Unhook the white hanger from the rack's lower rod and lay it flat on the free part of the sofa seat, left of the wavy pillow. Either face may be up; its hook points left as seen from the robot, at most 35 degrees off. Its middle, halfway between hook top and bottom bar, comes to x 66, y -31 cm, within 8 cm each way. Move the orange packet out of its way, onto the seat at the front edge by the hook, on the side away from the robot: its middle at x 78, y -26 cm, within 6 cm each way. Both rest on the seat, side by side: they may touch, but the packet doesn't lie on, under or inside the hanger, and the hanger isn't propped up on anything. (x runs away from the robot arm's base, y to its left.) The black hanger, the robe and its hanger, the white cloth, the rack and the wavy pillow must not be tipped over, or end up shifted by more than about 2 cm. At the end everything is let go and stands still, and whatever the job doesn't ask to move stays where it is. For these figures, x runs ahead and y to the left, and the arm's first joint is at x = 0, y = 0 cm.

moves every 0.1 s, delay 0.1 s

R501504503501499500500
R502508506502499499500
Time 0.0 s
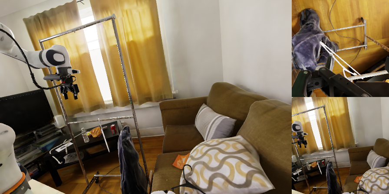C513 R364528459488599502407488535089e357445340

R505519514505497498492
R507529520507495497492
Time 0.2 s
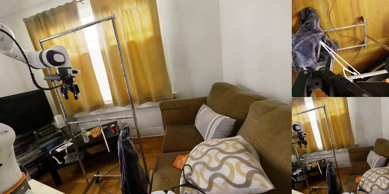C513 R364529460488599503407488535088e357445340

R510542527510492495485
R513552533511490493491
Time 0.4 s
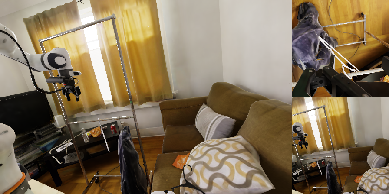C513 R365533464489599507407487533080e357445342

R515558537513489492484
R515561539514488492491
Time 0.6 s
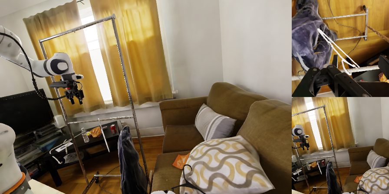C513 R367540469492599513405488528071e358445345

R515562540514488492484
R516561541514487492491
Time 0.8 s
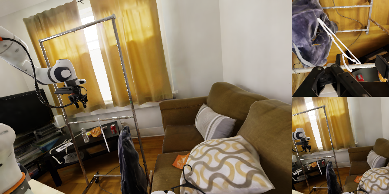C513 R369550475495598521403490523061e360446350

R515560541514488492484
R515559542514488492491
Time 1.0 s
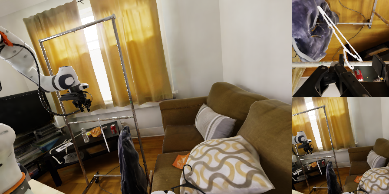C513 R371559481497596528402492517052e362447357

R514552537512489493487
R514546533511490493494
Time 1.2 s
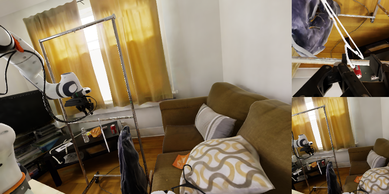C513 R373568487499594535401495511043e364450364

R512533526508493495494
R510522520506494496500
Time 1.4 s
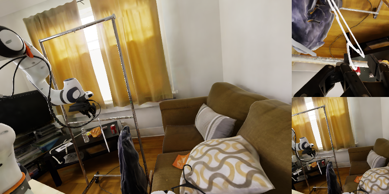C513 R374575491500592540400497506038e366452371

R507510515503496497500
R506502511502497497500
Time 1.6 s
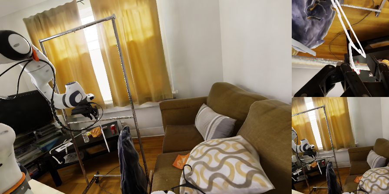C513 R375579493500591542400498504037e368454374

R505497508501498498500
R504497506
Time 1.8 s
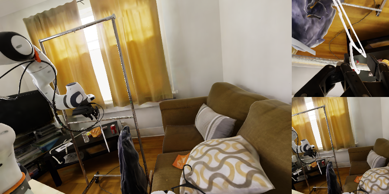C513 R376580494500590543400498504037e368455376

R503497505
R503498505
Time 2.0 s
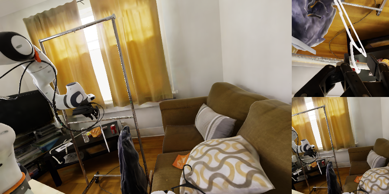C513 R376579494500590543400499503037e368455376

R503499504
R502500503
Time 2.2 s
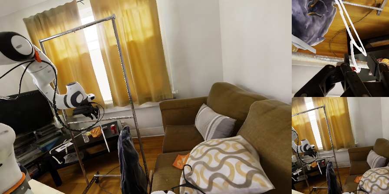C513 R376579495501590544400499503037e368455376

hold
hold
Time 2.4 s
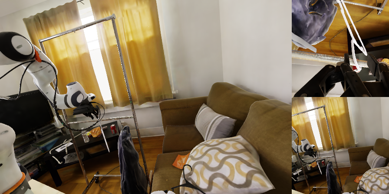C513 R377579495501590544400500503037e368455376

hold
hold
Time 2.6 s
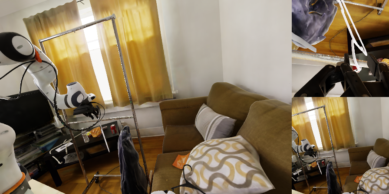C513 R377579496501590544400500502037e368455376

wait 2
R500504502502498500500
R500509504504497500500
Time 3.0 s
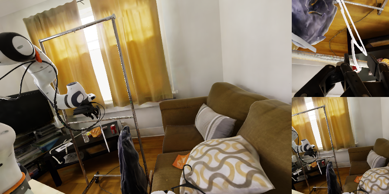C513 R376579496501590544400500502037e368456377

R499521513509493501500
R498531519514490503500
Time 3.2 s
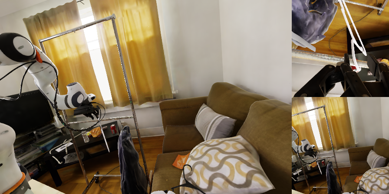C513 R376580497500589545400501499037e369456378

R499540523517488504494
R500543524518488504494
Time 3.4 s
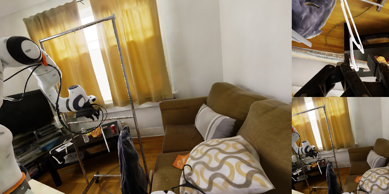C513 R376584499497586550400501493036e373460381

R501534521515491504500
R498527523512493504500
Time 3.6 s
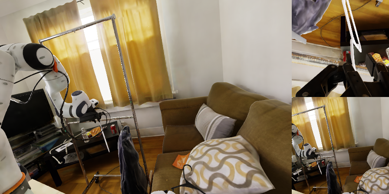C513 R376591501493582556401500487030e381465386

R496519524510495503500
R495513524509496503500
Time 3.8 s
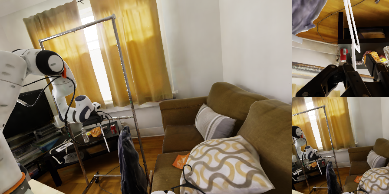C513 R376596503489580560401499483030e387471390

R495507519507498502500
R496505516506499502500
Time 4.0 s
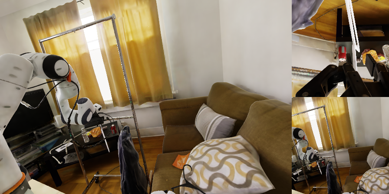C513 R375600507487577562402499480030e390476393

R498503514504500501500
R498502513504500501500
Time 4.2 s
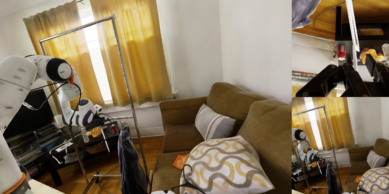C513 R375601508487577563402499480030e391478394

R497501512503500501500
R497501511503500501500
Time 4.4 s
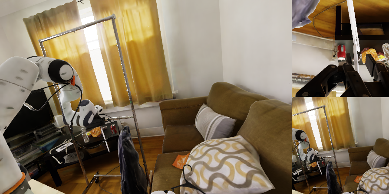C513 R375602509486576563402499480030e392479395

R497502511503501501500
R497502511
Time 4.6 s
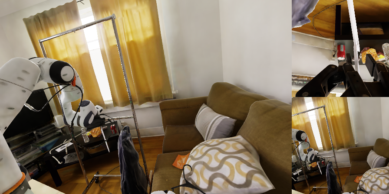C513 R375603510486576563402499479030e392480396

R498501509
R500499507503501500470
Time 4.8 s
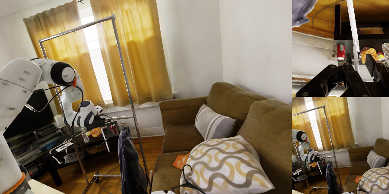C513 R374604511485576563402498479030e392481397

R501497505503501500470
R501496504502501500473
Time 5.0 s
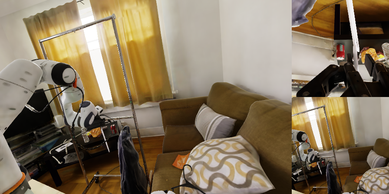C513 R374604512485576563402498479023e392482397

R501495503502501500483
R501495503502501500493
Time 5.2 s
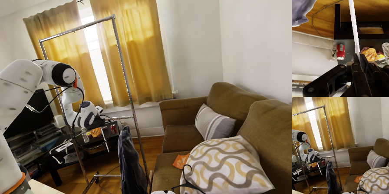C513 R374604512485576564402498479008e392482397

R501496502502501500493
R500497501501501500493
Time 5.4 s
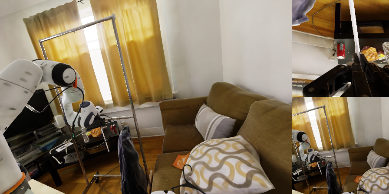C513 R374604512486575564402499480007e392482397

hold
hold
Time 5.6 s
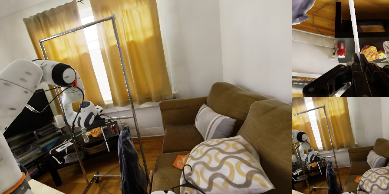C513 R374603513486575565402499480007e392482397

hold
hold
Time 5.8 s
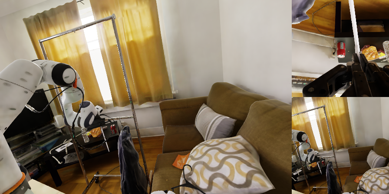C513 R374603513486575565402499480007e392482397

hold
hold
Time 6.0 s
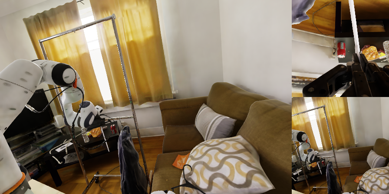C513 R374603513486575565402499480007e392482398

hold
hold
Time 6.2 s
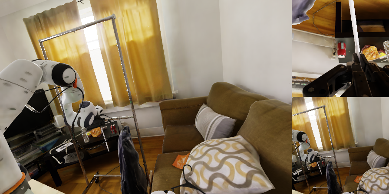C513 R374603513486575565402499480007e392482398

R501497499
R501494498
R502486497
R502478495
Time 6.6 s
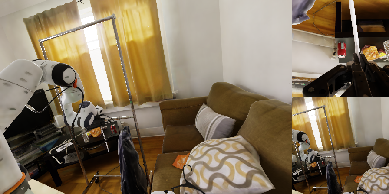C513 R374603513486575565402499480007e392482397

R503471492
R503467488
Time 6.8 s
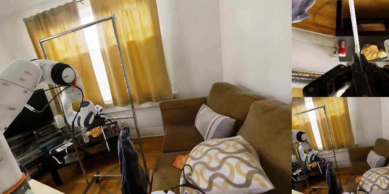C513 R375601514486574566402500480007e391481397

R504469481
R507470478
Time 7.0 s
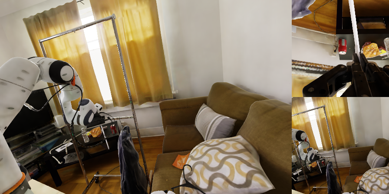C513 R375598513486574566402500480007e391479395

R513471470495501499493
R518472463492502497493
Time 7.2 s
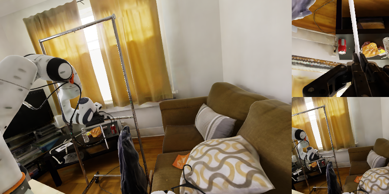C513 R376594510486574565402499481007e392475391

R523472450486503494493
R524474439482505493493
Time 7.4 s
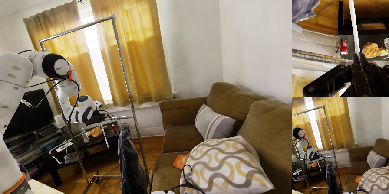C513 R379592507488576564402500482007e391472388

R525472428479508492493
R526470420478511492493
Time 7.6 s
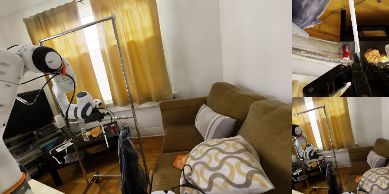C513 R383588499493583556401502484007e386464382

R526467415479513493493
R524464412480515494493
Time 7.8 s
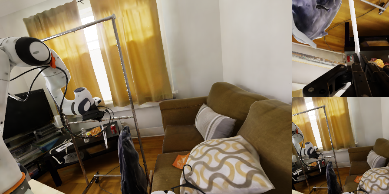C513 R387585492497587550401503488007e381459376

R524464410481516494493
R525465408481517494493
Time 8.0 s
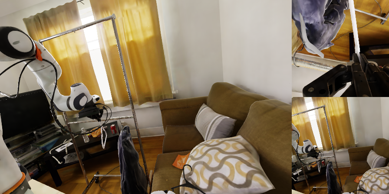C513 R390581481502591542400504494007e374453368

R528466409482517494493
R529467410482517495493
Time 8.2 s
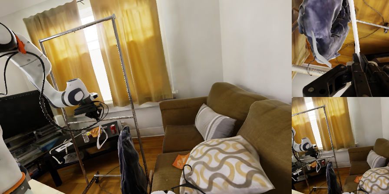C513 R394576470507594533400506502007e367448359

R535469415484518496493
R540471420485520496493
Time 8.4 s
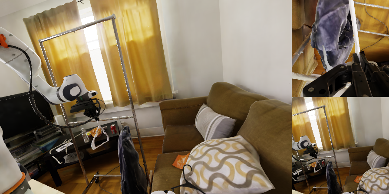C513 R398571459510596524401508509007e360446350

R549475426486522498493
R555478432487523499493
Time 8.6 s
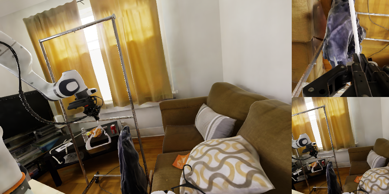C513 R404567449513598517402510518007e355445344

R560481436488524499493
R563483440488524499493
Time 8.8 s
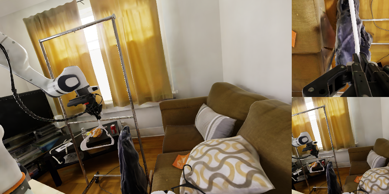C513 R414563437515599509406511532007e352445340

R565488450489523499493
R566492458491521499493
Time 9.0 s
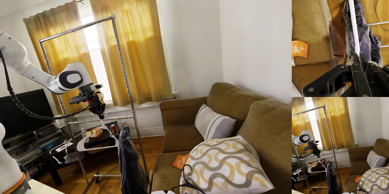C513 R421561431515599504409512540007e352445339

R568504474495518498493
R569516488498516498493
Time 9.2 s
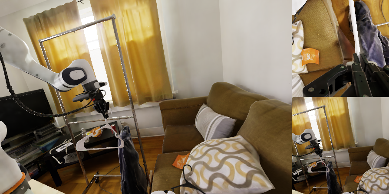C513 R431559426516599501414514549007e353445339

R571529503502513497493
R573539514505510496493
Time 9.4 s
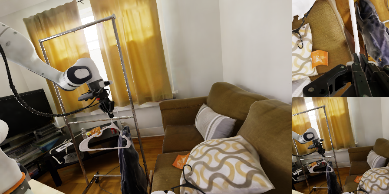C513 R440560423518598500418515556007e358445342

R574544519506509496493
R575546521507508496493
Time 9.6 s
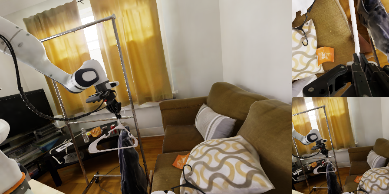C513 R450564425520598503422514561007e365446346

R576546522507508496493
R576546523508508496493
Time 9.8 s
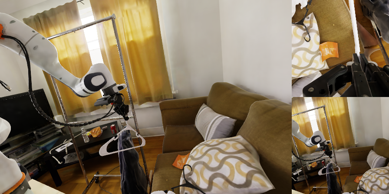C513 R463571428524597508425513565007e377448352

R571543522507508496493
R565540521507507497493
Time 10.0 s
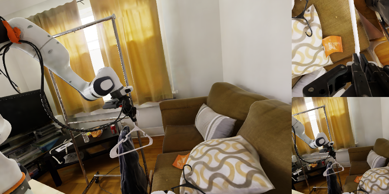C513 R473577431526596512429511569007e386452356

R550532517505505498493
R539525513503503498493
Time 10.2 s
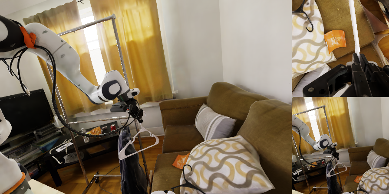C513 R479581433528595514431510571007e391454359

R524516508
R514509505
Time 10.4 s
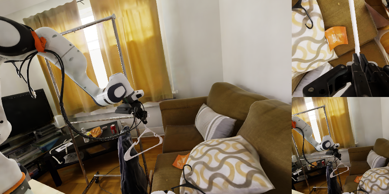C513 R484584435529595515432509573007e396457361

R508505502
R505504500
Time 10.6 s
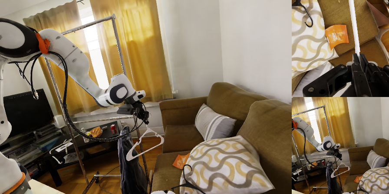C513 R486585436529594516432509573007e398458362

R504504499
R503505499
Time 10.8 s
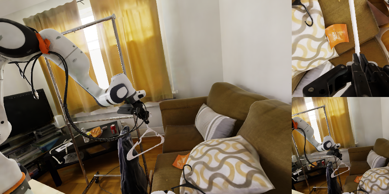C513 R486585436530594516432509573007e398459362

R503505499
R502504498
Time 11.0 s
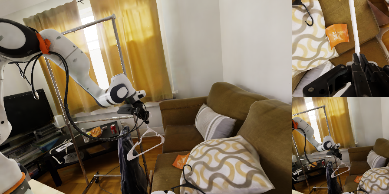C513 R487585436530594515432509573007e398459362

R502503498
hold
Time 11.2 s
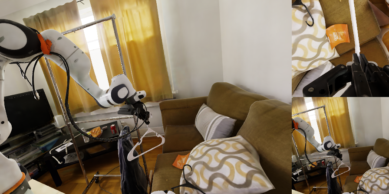C513 R487586436530594515432510573007e399459362

hold
R498499501
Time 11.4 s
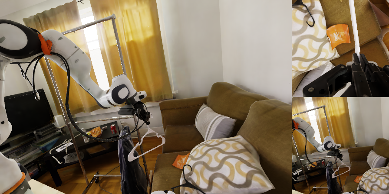C513 R488586436530594515432510573007e399459362

R498499501
R498499500
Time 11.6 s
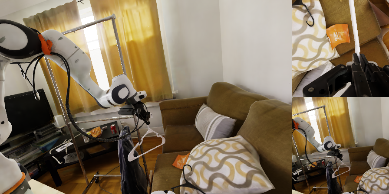C513 R488586436530594515432510573007e399460362

hold
hold
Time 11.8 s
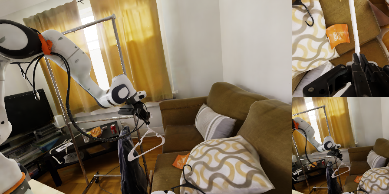C513 R487586436530594515432510573007e399460362

hold
hold
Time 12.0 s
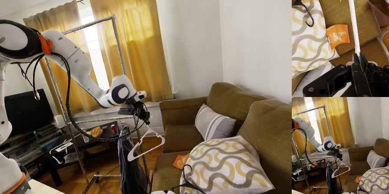C513 R487586436530594515432510573007e399460362

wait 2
R508501499
R516503498499501501493
R529507498498501502493
R540512499497500503493
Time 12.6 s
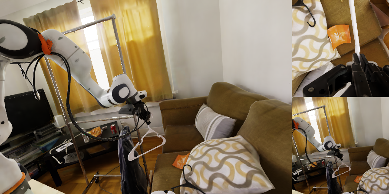C513 R489586435529595514433510574007e400460362

R546517501497499503493
R550520502498499504493
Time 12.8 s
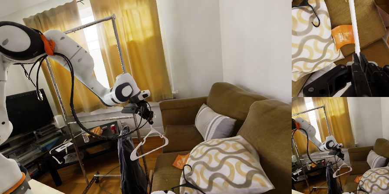C513 R495586433529595511434512574007e403462362

R551522504498499504493
R552522505498499504493
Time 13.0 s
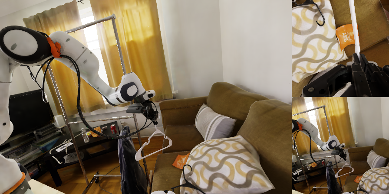C513 R501588432528596509434512574007e407465363

R541519507499499503493
R541518507499498503493
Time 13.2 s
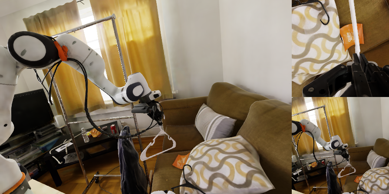C513 R508590431526596507435512575007e411469364

R542519506498498504493
R547519505498498504493
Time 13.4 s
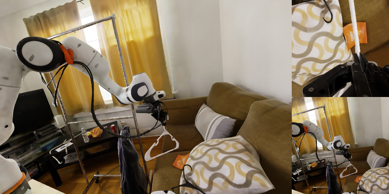C513 R514592431525597506435513575007e415473365

R541517506499498503493
R543520506499499503493
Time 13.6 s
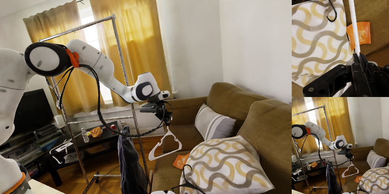C513 R521593431524597504435513575007e419478366

R544522506499499503493
R547523506498498504493
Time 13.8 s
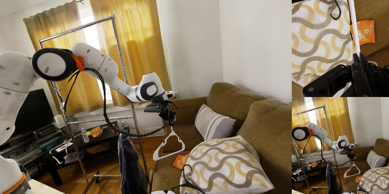C513 R525594430523597503435513575007e421482367

R545530507499498503493
R541536508499498502493
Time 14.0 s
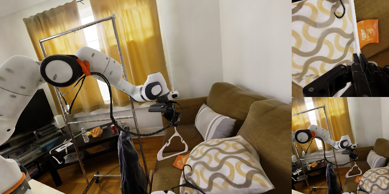C513 R531596429521598501435513575007e425488368

R528543509
R516547511
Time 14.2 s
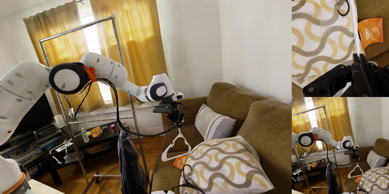C513 R536600429520598500436513575007e428495369

R506545513500497500493
R500540514500497500493
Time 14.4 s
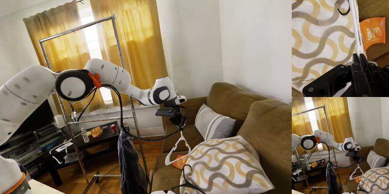C513 R538606430519598500436512576007e430501370

R496533517500497499493
R493527520501497498493
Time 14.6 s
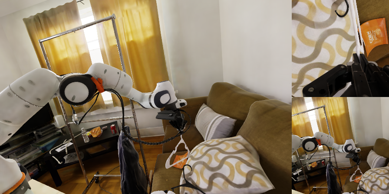C513 R537612431518598500435512575007e430504371

R488522523501498498493
R484519524
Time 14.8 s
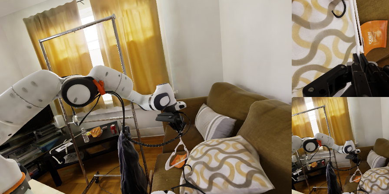C513 R535615433517598500434512574007e430506372

R479516524
R474515524
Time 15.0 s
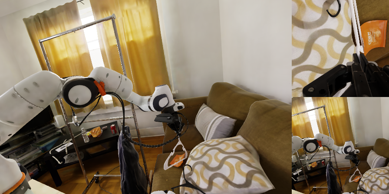C513 R533617436518598500434511574007e430507374

R470513522
R467510520500501498493
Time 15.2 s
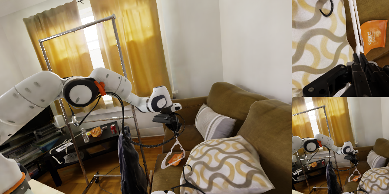C513 R530619440518598501434511574007e429507376

R464506517
R462501515499503498493
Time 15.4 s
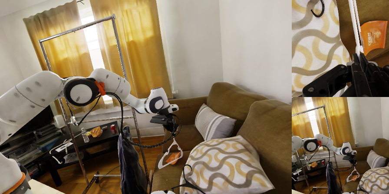C513 R525621444518598501435511575007e428506377

R461499514499503498493
R460498513499503498493
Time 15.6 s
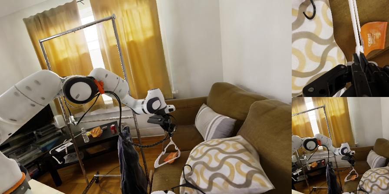C513 R520621447518598501436511576007e426505379

R460499512499503498493
R460499511499503498493
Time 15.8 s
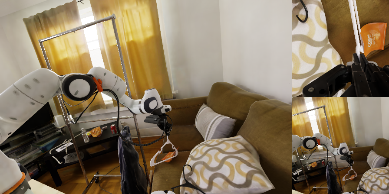C513 R515621451518598501437511577007e424502381

R462500510499503498493
R464500509499503498493
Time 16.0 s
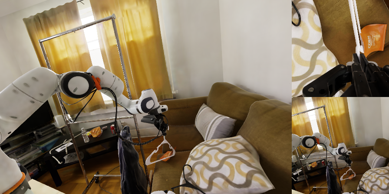C513 R508621454518598500439511579007e421500384

R475499503498500497493
R485497498497497497493
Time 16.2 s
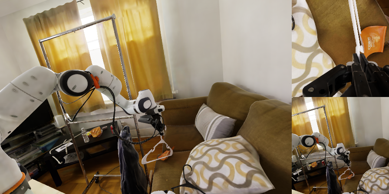C513 R505622456518598499440511579007e420499385

R500495490494491495493
R510494485492488494493
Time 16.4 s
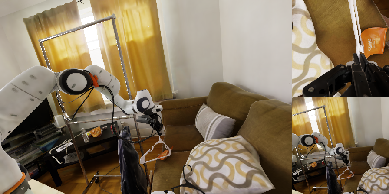C513 R503621457519598498439514578007e418497386

R511495485492488494493
R510495486492487495493
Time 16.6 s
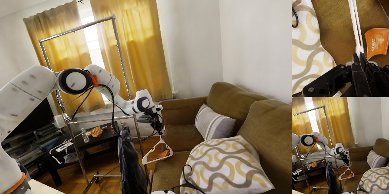C513 R505620455522598496437517575007e418497386

R509495489492487496493
R508495491492488496493
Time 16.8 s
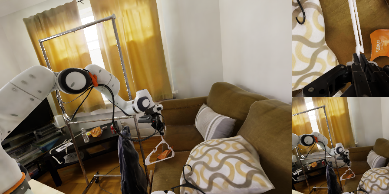C513 R507620453524597494434521572007e418497386

R507495492493489497493
R506496494493490497493
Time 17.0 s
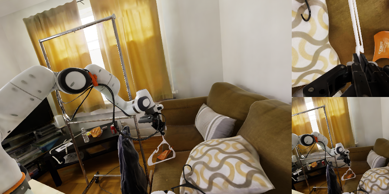C513 R509619452526596492431524568007e418497386

R504497496495492498493
R504497496495492498493
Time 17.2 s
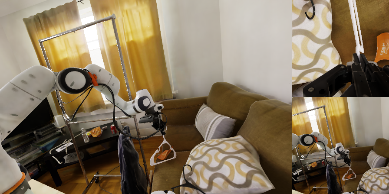C513 R510619451528596491429527565007e418497386

R505497495494491497493
R505498495494492497493
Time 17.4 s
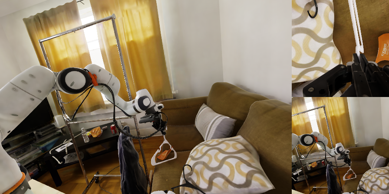C513 R511619450529595490428528563007e418497386

R502498497496493498493
R500499499497495499493
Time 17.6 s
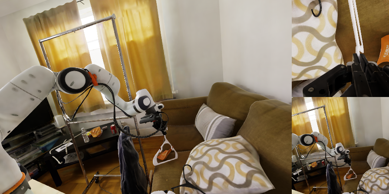C513 R512618450530595489426530561007e418497386

R499499500498496500493
R499499500498496499493
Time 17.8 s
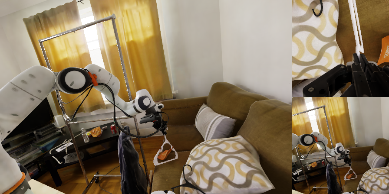C513 R512618450530595489426531560007e418497386

R497501500496494498493
R495502501495493497493
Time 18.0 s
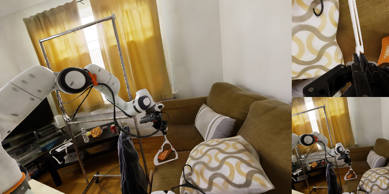C513 R512618449531594488425532558007e417497387

R489505502493490494493
R484508501491487491493
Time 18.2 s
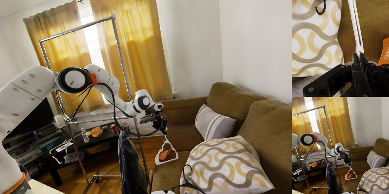C513 R512618450534593487423535554007e416497388

R480511501489484488493
R476512501489483487493
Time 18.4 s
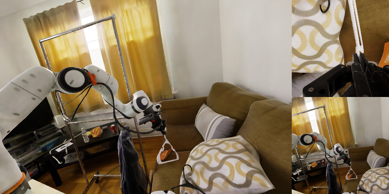C513 R511619450538591484422541547007e414497390

R475511501489482486493
R474511501489482487493
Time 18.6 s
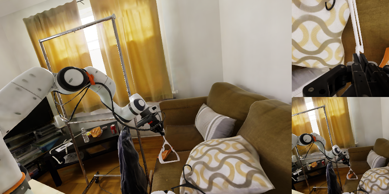C513 R507621451549585482421552533007e409497395

R475510500489482487493
R475511500489482487493
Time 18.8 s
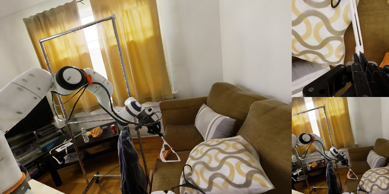C513 R505621452555581481422558525007e405497397

R476512501489482487493
R476515501489481487493
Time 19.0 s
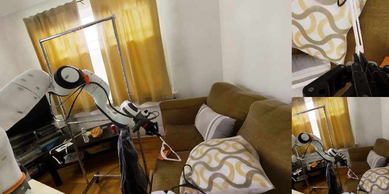C513 R502622452563576481425565513007e400496401

R478519501490483490493
R481522501492486492493
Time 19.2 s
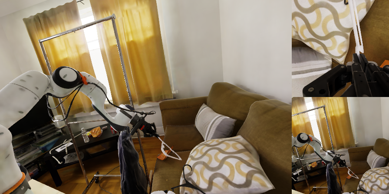C513 R499623452570569482430571501007e395497404

R486524499494489498493
R491525497496491503493
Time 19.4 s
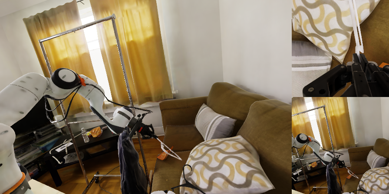C513 R496625453574565484433574492007e391499407

R493523493496491512493
R495520490494489518493
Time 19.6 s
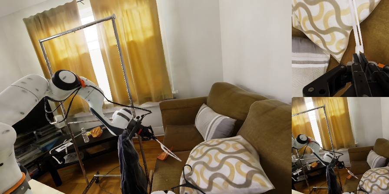C513 R494627453575565485434574487007e390501408

R494518488493488523493
R491516488493488526493
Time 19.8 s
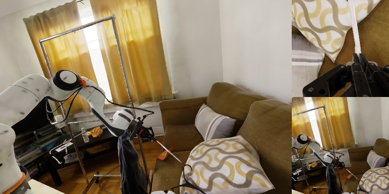C513 R495630451570570485429567478008e394500406

R487517489494487528493
R484518490495486528493
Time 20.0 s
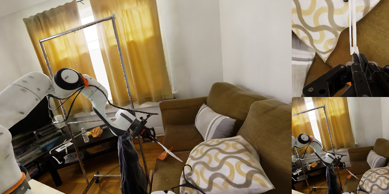C513 R496631449565575485424560473008e399499403

R482522491497485528493
R481524492498484527493
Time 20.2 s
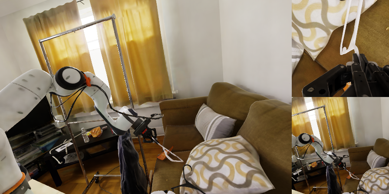C513 R496632447556582485420549466008e405497398

R482529493501483525493
R484533495504483523493
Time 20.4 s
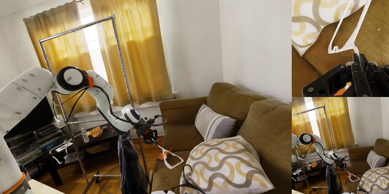C513 R495635445547588487417538458008e411497393

R487541499510485518493
R489550503515487513493
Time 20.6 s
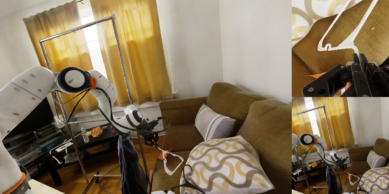C513 R494638444539592491418530452008e416498388

R488557509517489508493
R487561514517490504493
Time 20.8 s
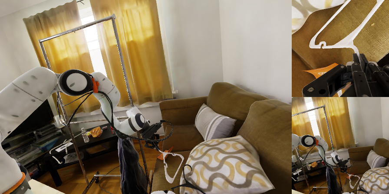C513 R494644443534594499419528448008e420501385

R483559520512488502493
R480559521508487501493
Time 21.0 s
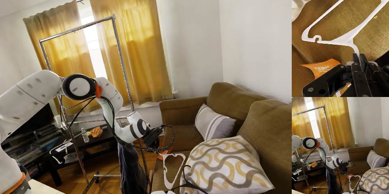C513 R492651445532595507421531446008e422506385

R485543519505490500493
R487540521504489499493
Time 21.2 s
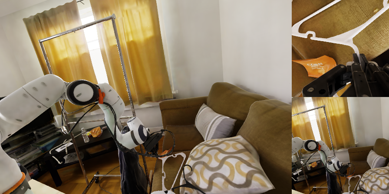C513 R489658446530595512424531443008e423512386

R488540520503488498493
R490534516503490499493
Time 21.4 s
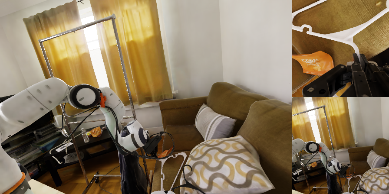C513 R487663448530594513427532439008e423517387

R490539514503489499493
R491541512503489499493
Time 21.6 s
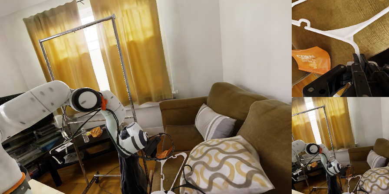C513 R485668450530594515431532435008e422522389

R493538511503490499493
R494537510503492500493
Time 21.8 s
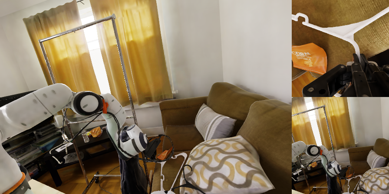C513 R484672451530594516434532432008e422525389

R495533509504493500493
R495530509504494500493
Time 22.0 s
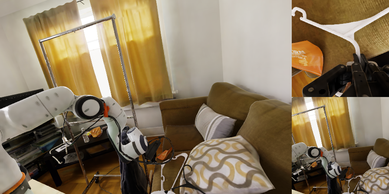C513 R483676451529594516437532429008e422529389

R495526509504495500493
R496522508504495501493
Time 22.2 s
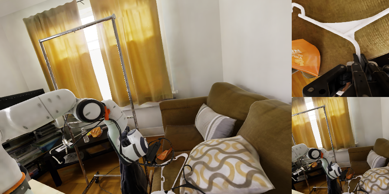C513 R483679452529594517439532428008e422533389

R496519507505496501493
R496517507505497501493
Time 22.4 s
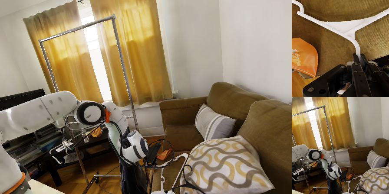C513 R483682452529594517440532426007e422535389

R496516506505497501493
R495516506504497501493
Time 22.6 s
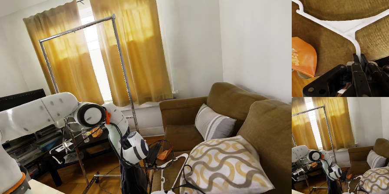C513 R483683452530594518441532426007e422537388

R495515506504497501493
R495512506505498502493
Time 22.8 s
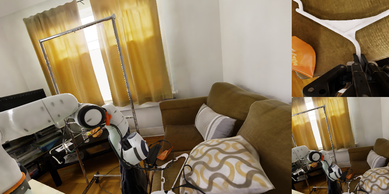C513 R483684452530594518442533425007e422539388

R495510506505499502493
R495508505505499502493
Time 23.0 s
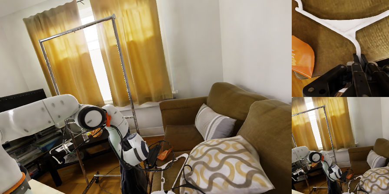C513 R483685452530594518443533425007e422540388

R495507505504499502493
R495506505504499502493
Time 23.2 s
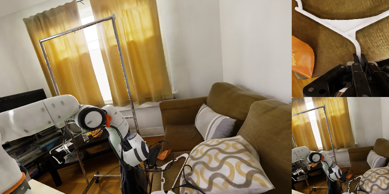C513 R483686453529594519443533425007e422541388

R495506505504499502493
R496506504504499502493
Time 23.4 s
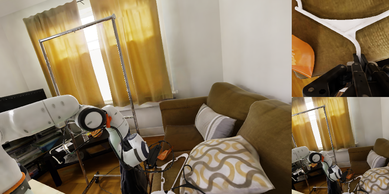C513 R483686453529594519443533425007e422541387

R497505502503500501493
R498503501
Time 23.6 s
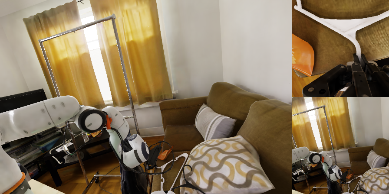C513 R482687453528594521443534425007e422542386

R498501501
hold
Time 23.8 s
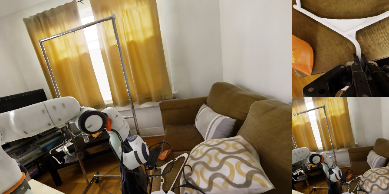C513 R482687454528593523443535425007e423543386

hold
hold
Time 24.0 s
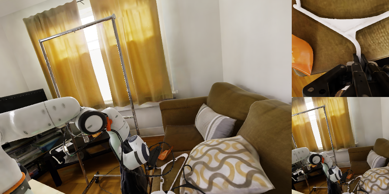C513 R482688454527593523443535425007e423543386

hold
hold
hold
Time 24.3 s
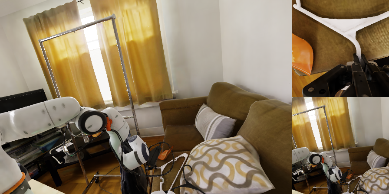C513 R481688454527593523443535425007e422543386

R501498499
R502498498
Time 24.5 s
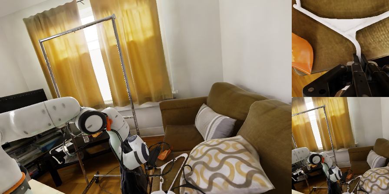C513 R481688454527593523443535426007e422543386

R502498499
R502498499
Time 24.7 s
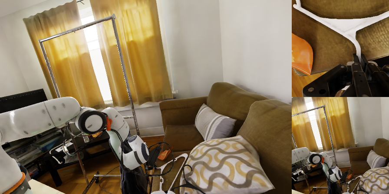C513 R481688454528593522443535426007e422543386

R501498500
R501498500
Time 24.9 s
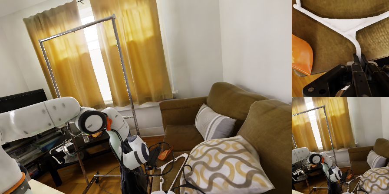C513 R482688454528593522443535426007e422543386

hold
hold
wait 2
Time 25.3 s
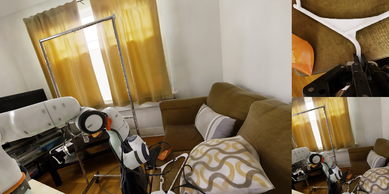C513 R482687454528593522443535426007e422543386

hold
hold
R499500499499500500516
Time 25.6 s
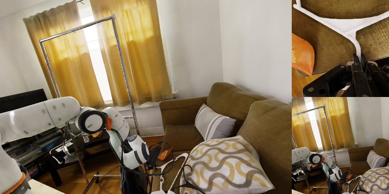C513 R482687454528593523443535426007e422543386

R499499499499500500516
R498498498499500500516
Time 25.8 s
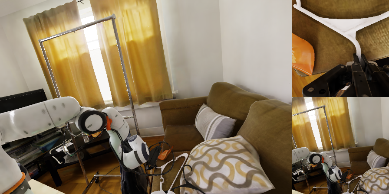C513 R482687454528593523443535426012e422543386

R498498498499500500506
R497494497
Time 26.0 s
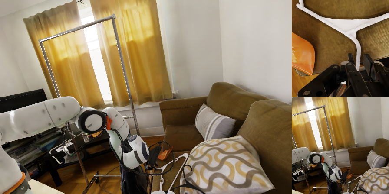C513 R482687454528593522443535425024e422543387

R495491496
R493481493
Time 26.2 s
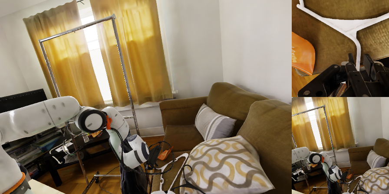C513 R482686454529593522443535425024e422542387

R490471491
R491457487500500501513
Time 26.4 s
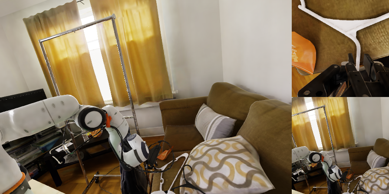C513 R482684454529593522443535425024e422539388

R492446483500500501513
R495434478500500502527
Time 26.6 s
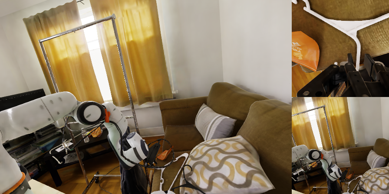C513 R482677453529593523444536426035e421532390

R496428474499500502517
R496424472499500502533
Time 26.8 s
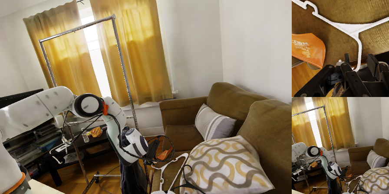C513 R483670451530593523444536426041e421525391

R495423471499500503524
R494426472499500503530
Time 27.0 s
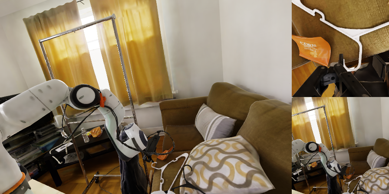C513 R484660448530593523443537426059e421515389

R493430473499499503520
R492444477498498502517
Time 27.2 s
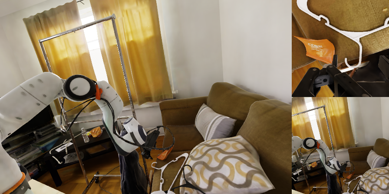C513 R485649445530593523442537427077e422505385

R491458482498497502508
R490476488498497501505
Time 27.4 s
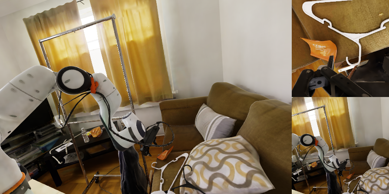C513 R486640442530593523442537428087e422496380

R491489494498497501500
R493496497498497501500
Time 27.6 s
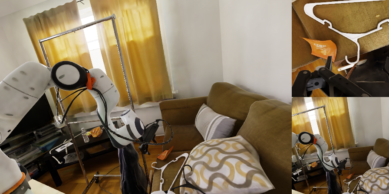C513 R485636440529593523441536427089e422492377

R495499499499497501500
R498499500
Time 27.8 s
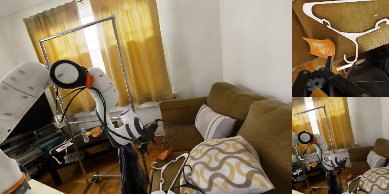C513 R484636440528593522441535427089e421491377

hold
R501498499
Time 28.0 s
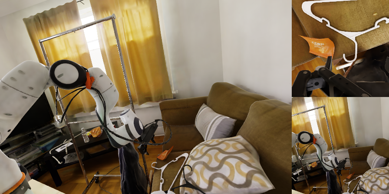C513 R483636440528593522442535427089e422491376

hold
hold
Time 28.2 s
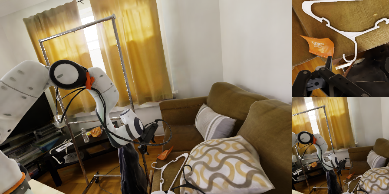C513 R484636439528593523443535426089e422491376

hold
hold
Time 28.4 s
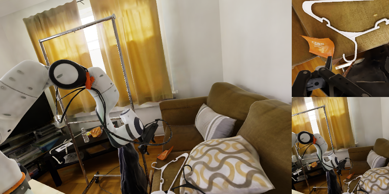C513 R484636439528593523443535426089e423491375

hold
hold
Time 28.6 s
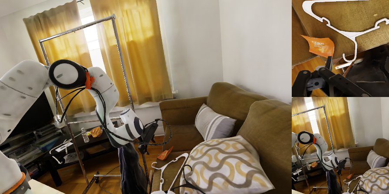C513 R484636440527593523443535425089e422491375

hold
hold
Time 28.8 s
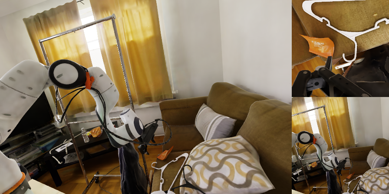C513 R483636439527593523443535425089e422491375

hold
hold
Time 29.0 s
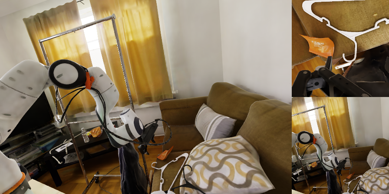C513 R483636439527593523443535425089e422491375

hold
hold
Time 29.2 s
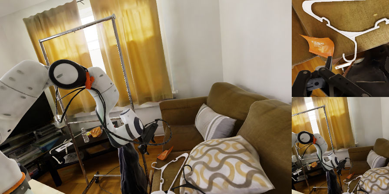C513 R483636439527593523443535425089e422491375

hold
hold
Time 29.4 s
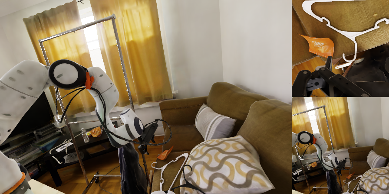C513 R483636439527593523443535425089e422491375

hold
hold
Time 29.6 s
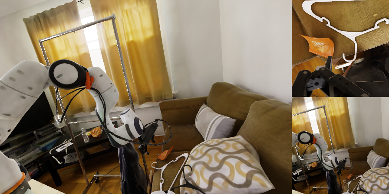C513 R483636439527593523443535425089e422491375

done
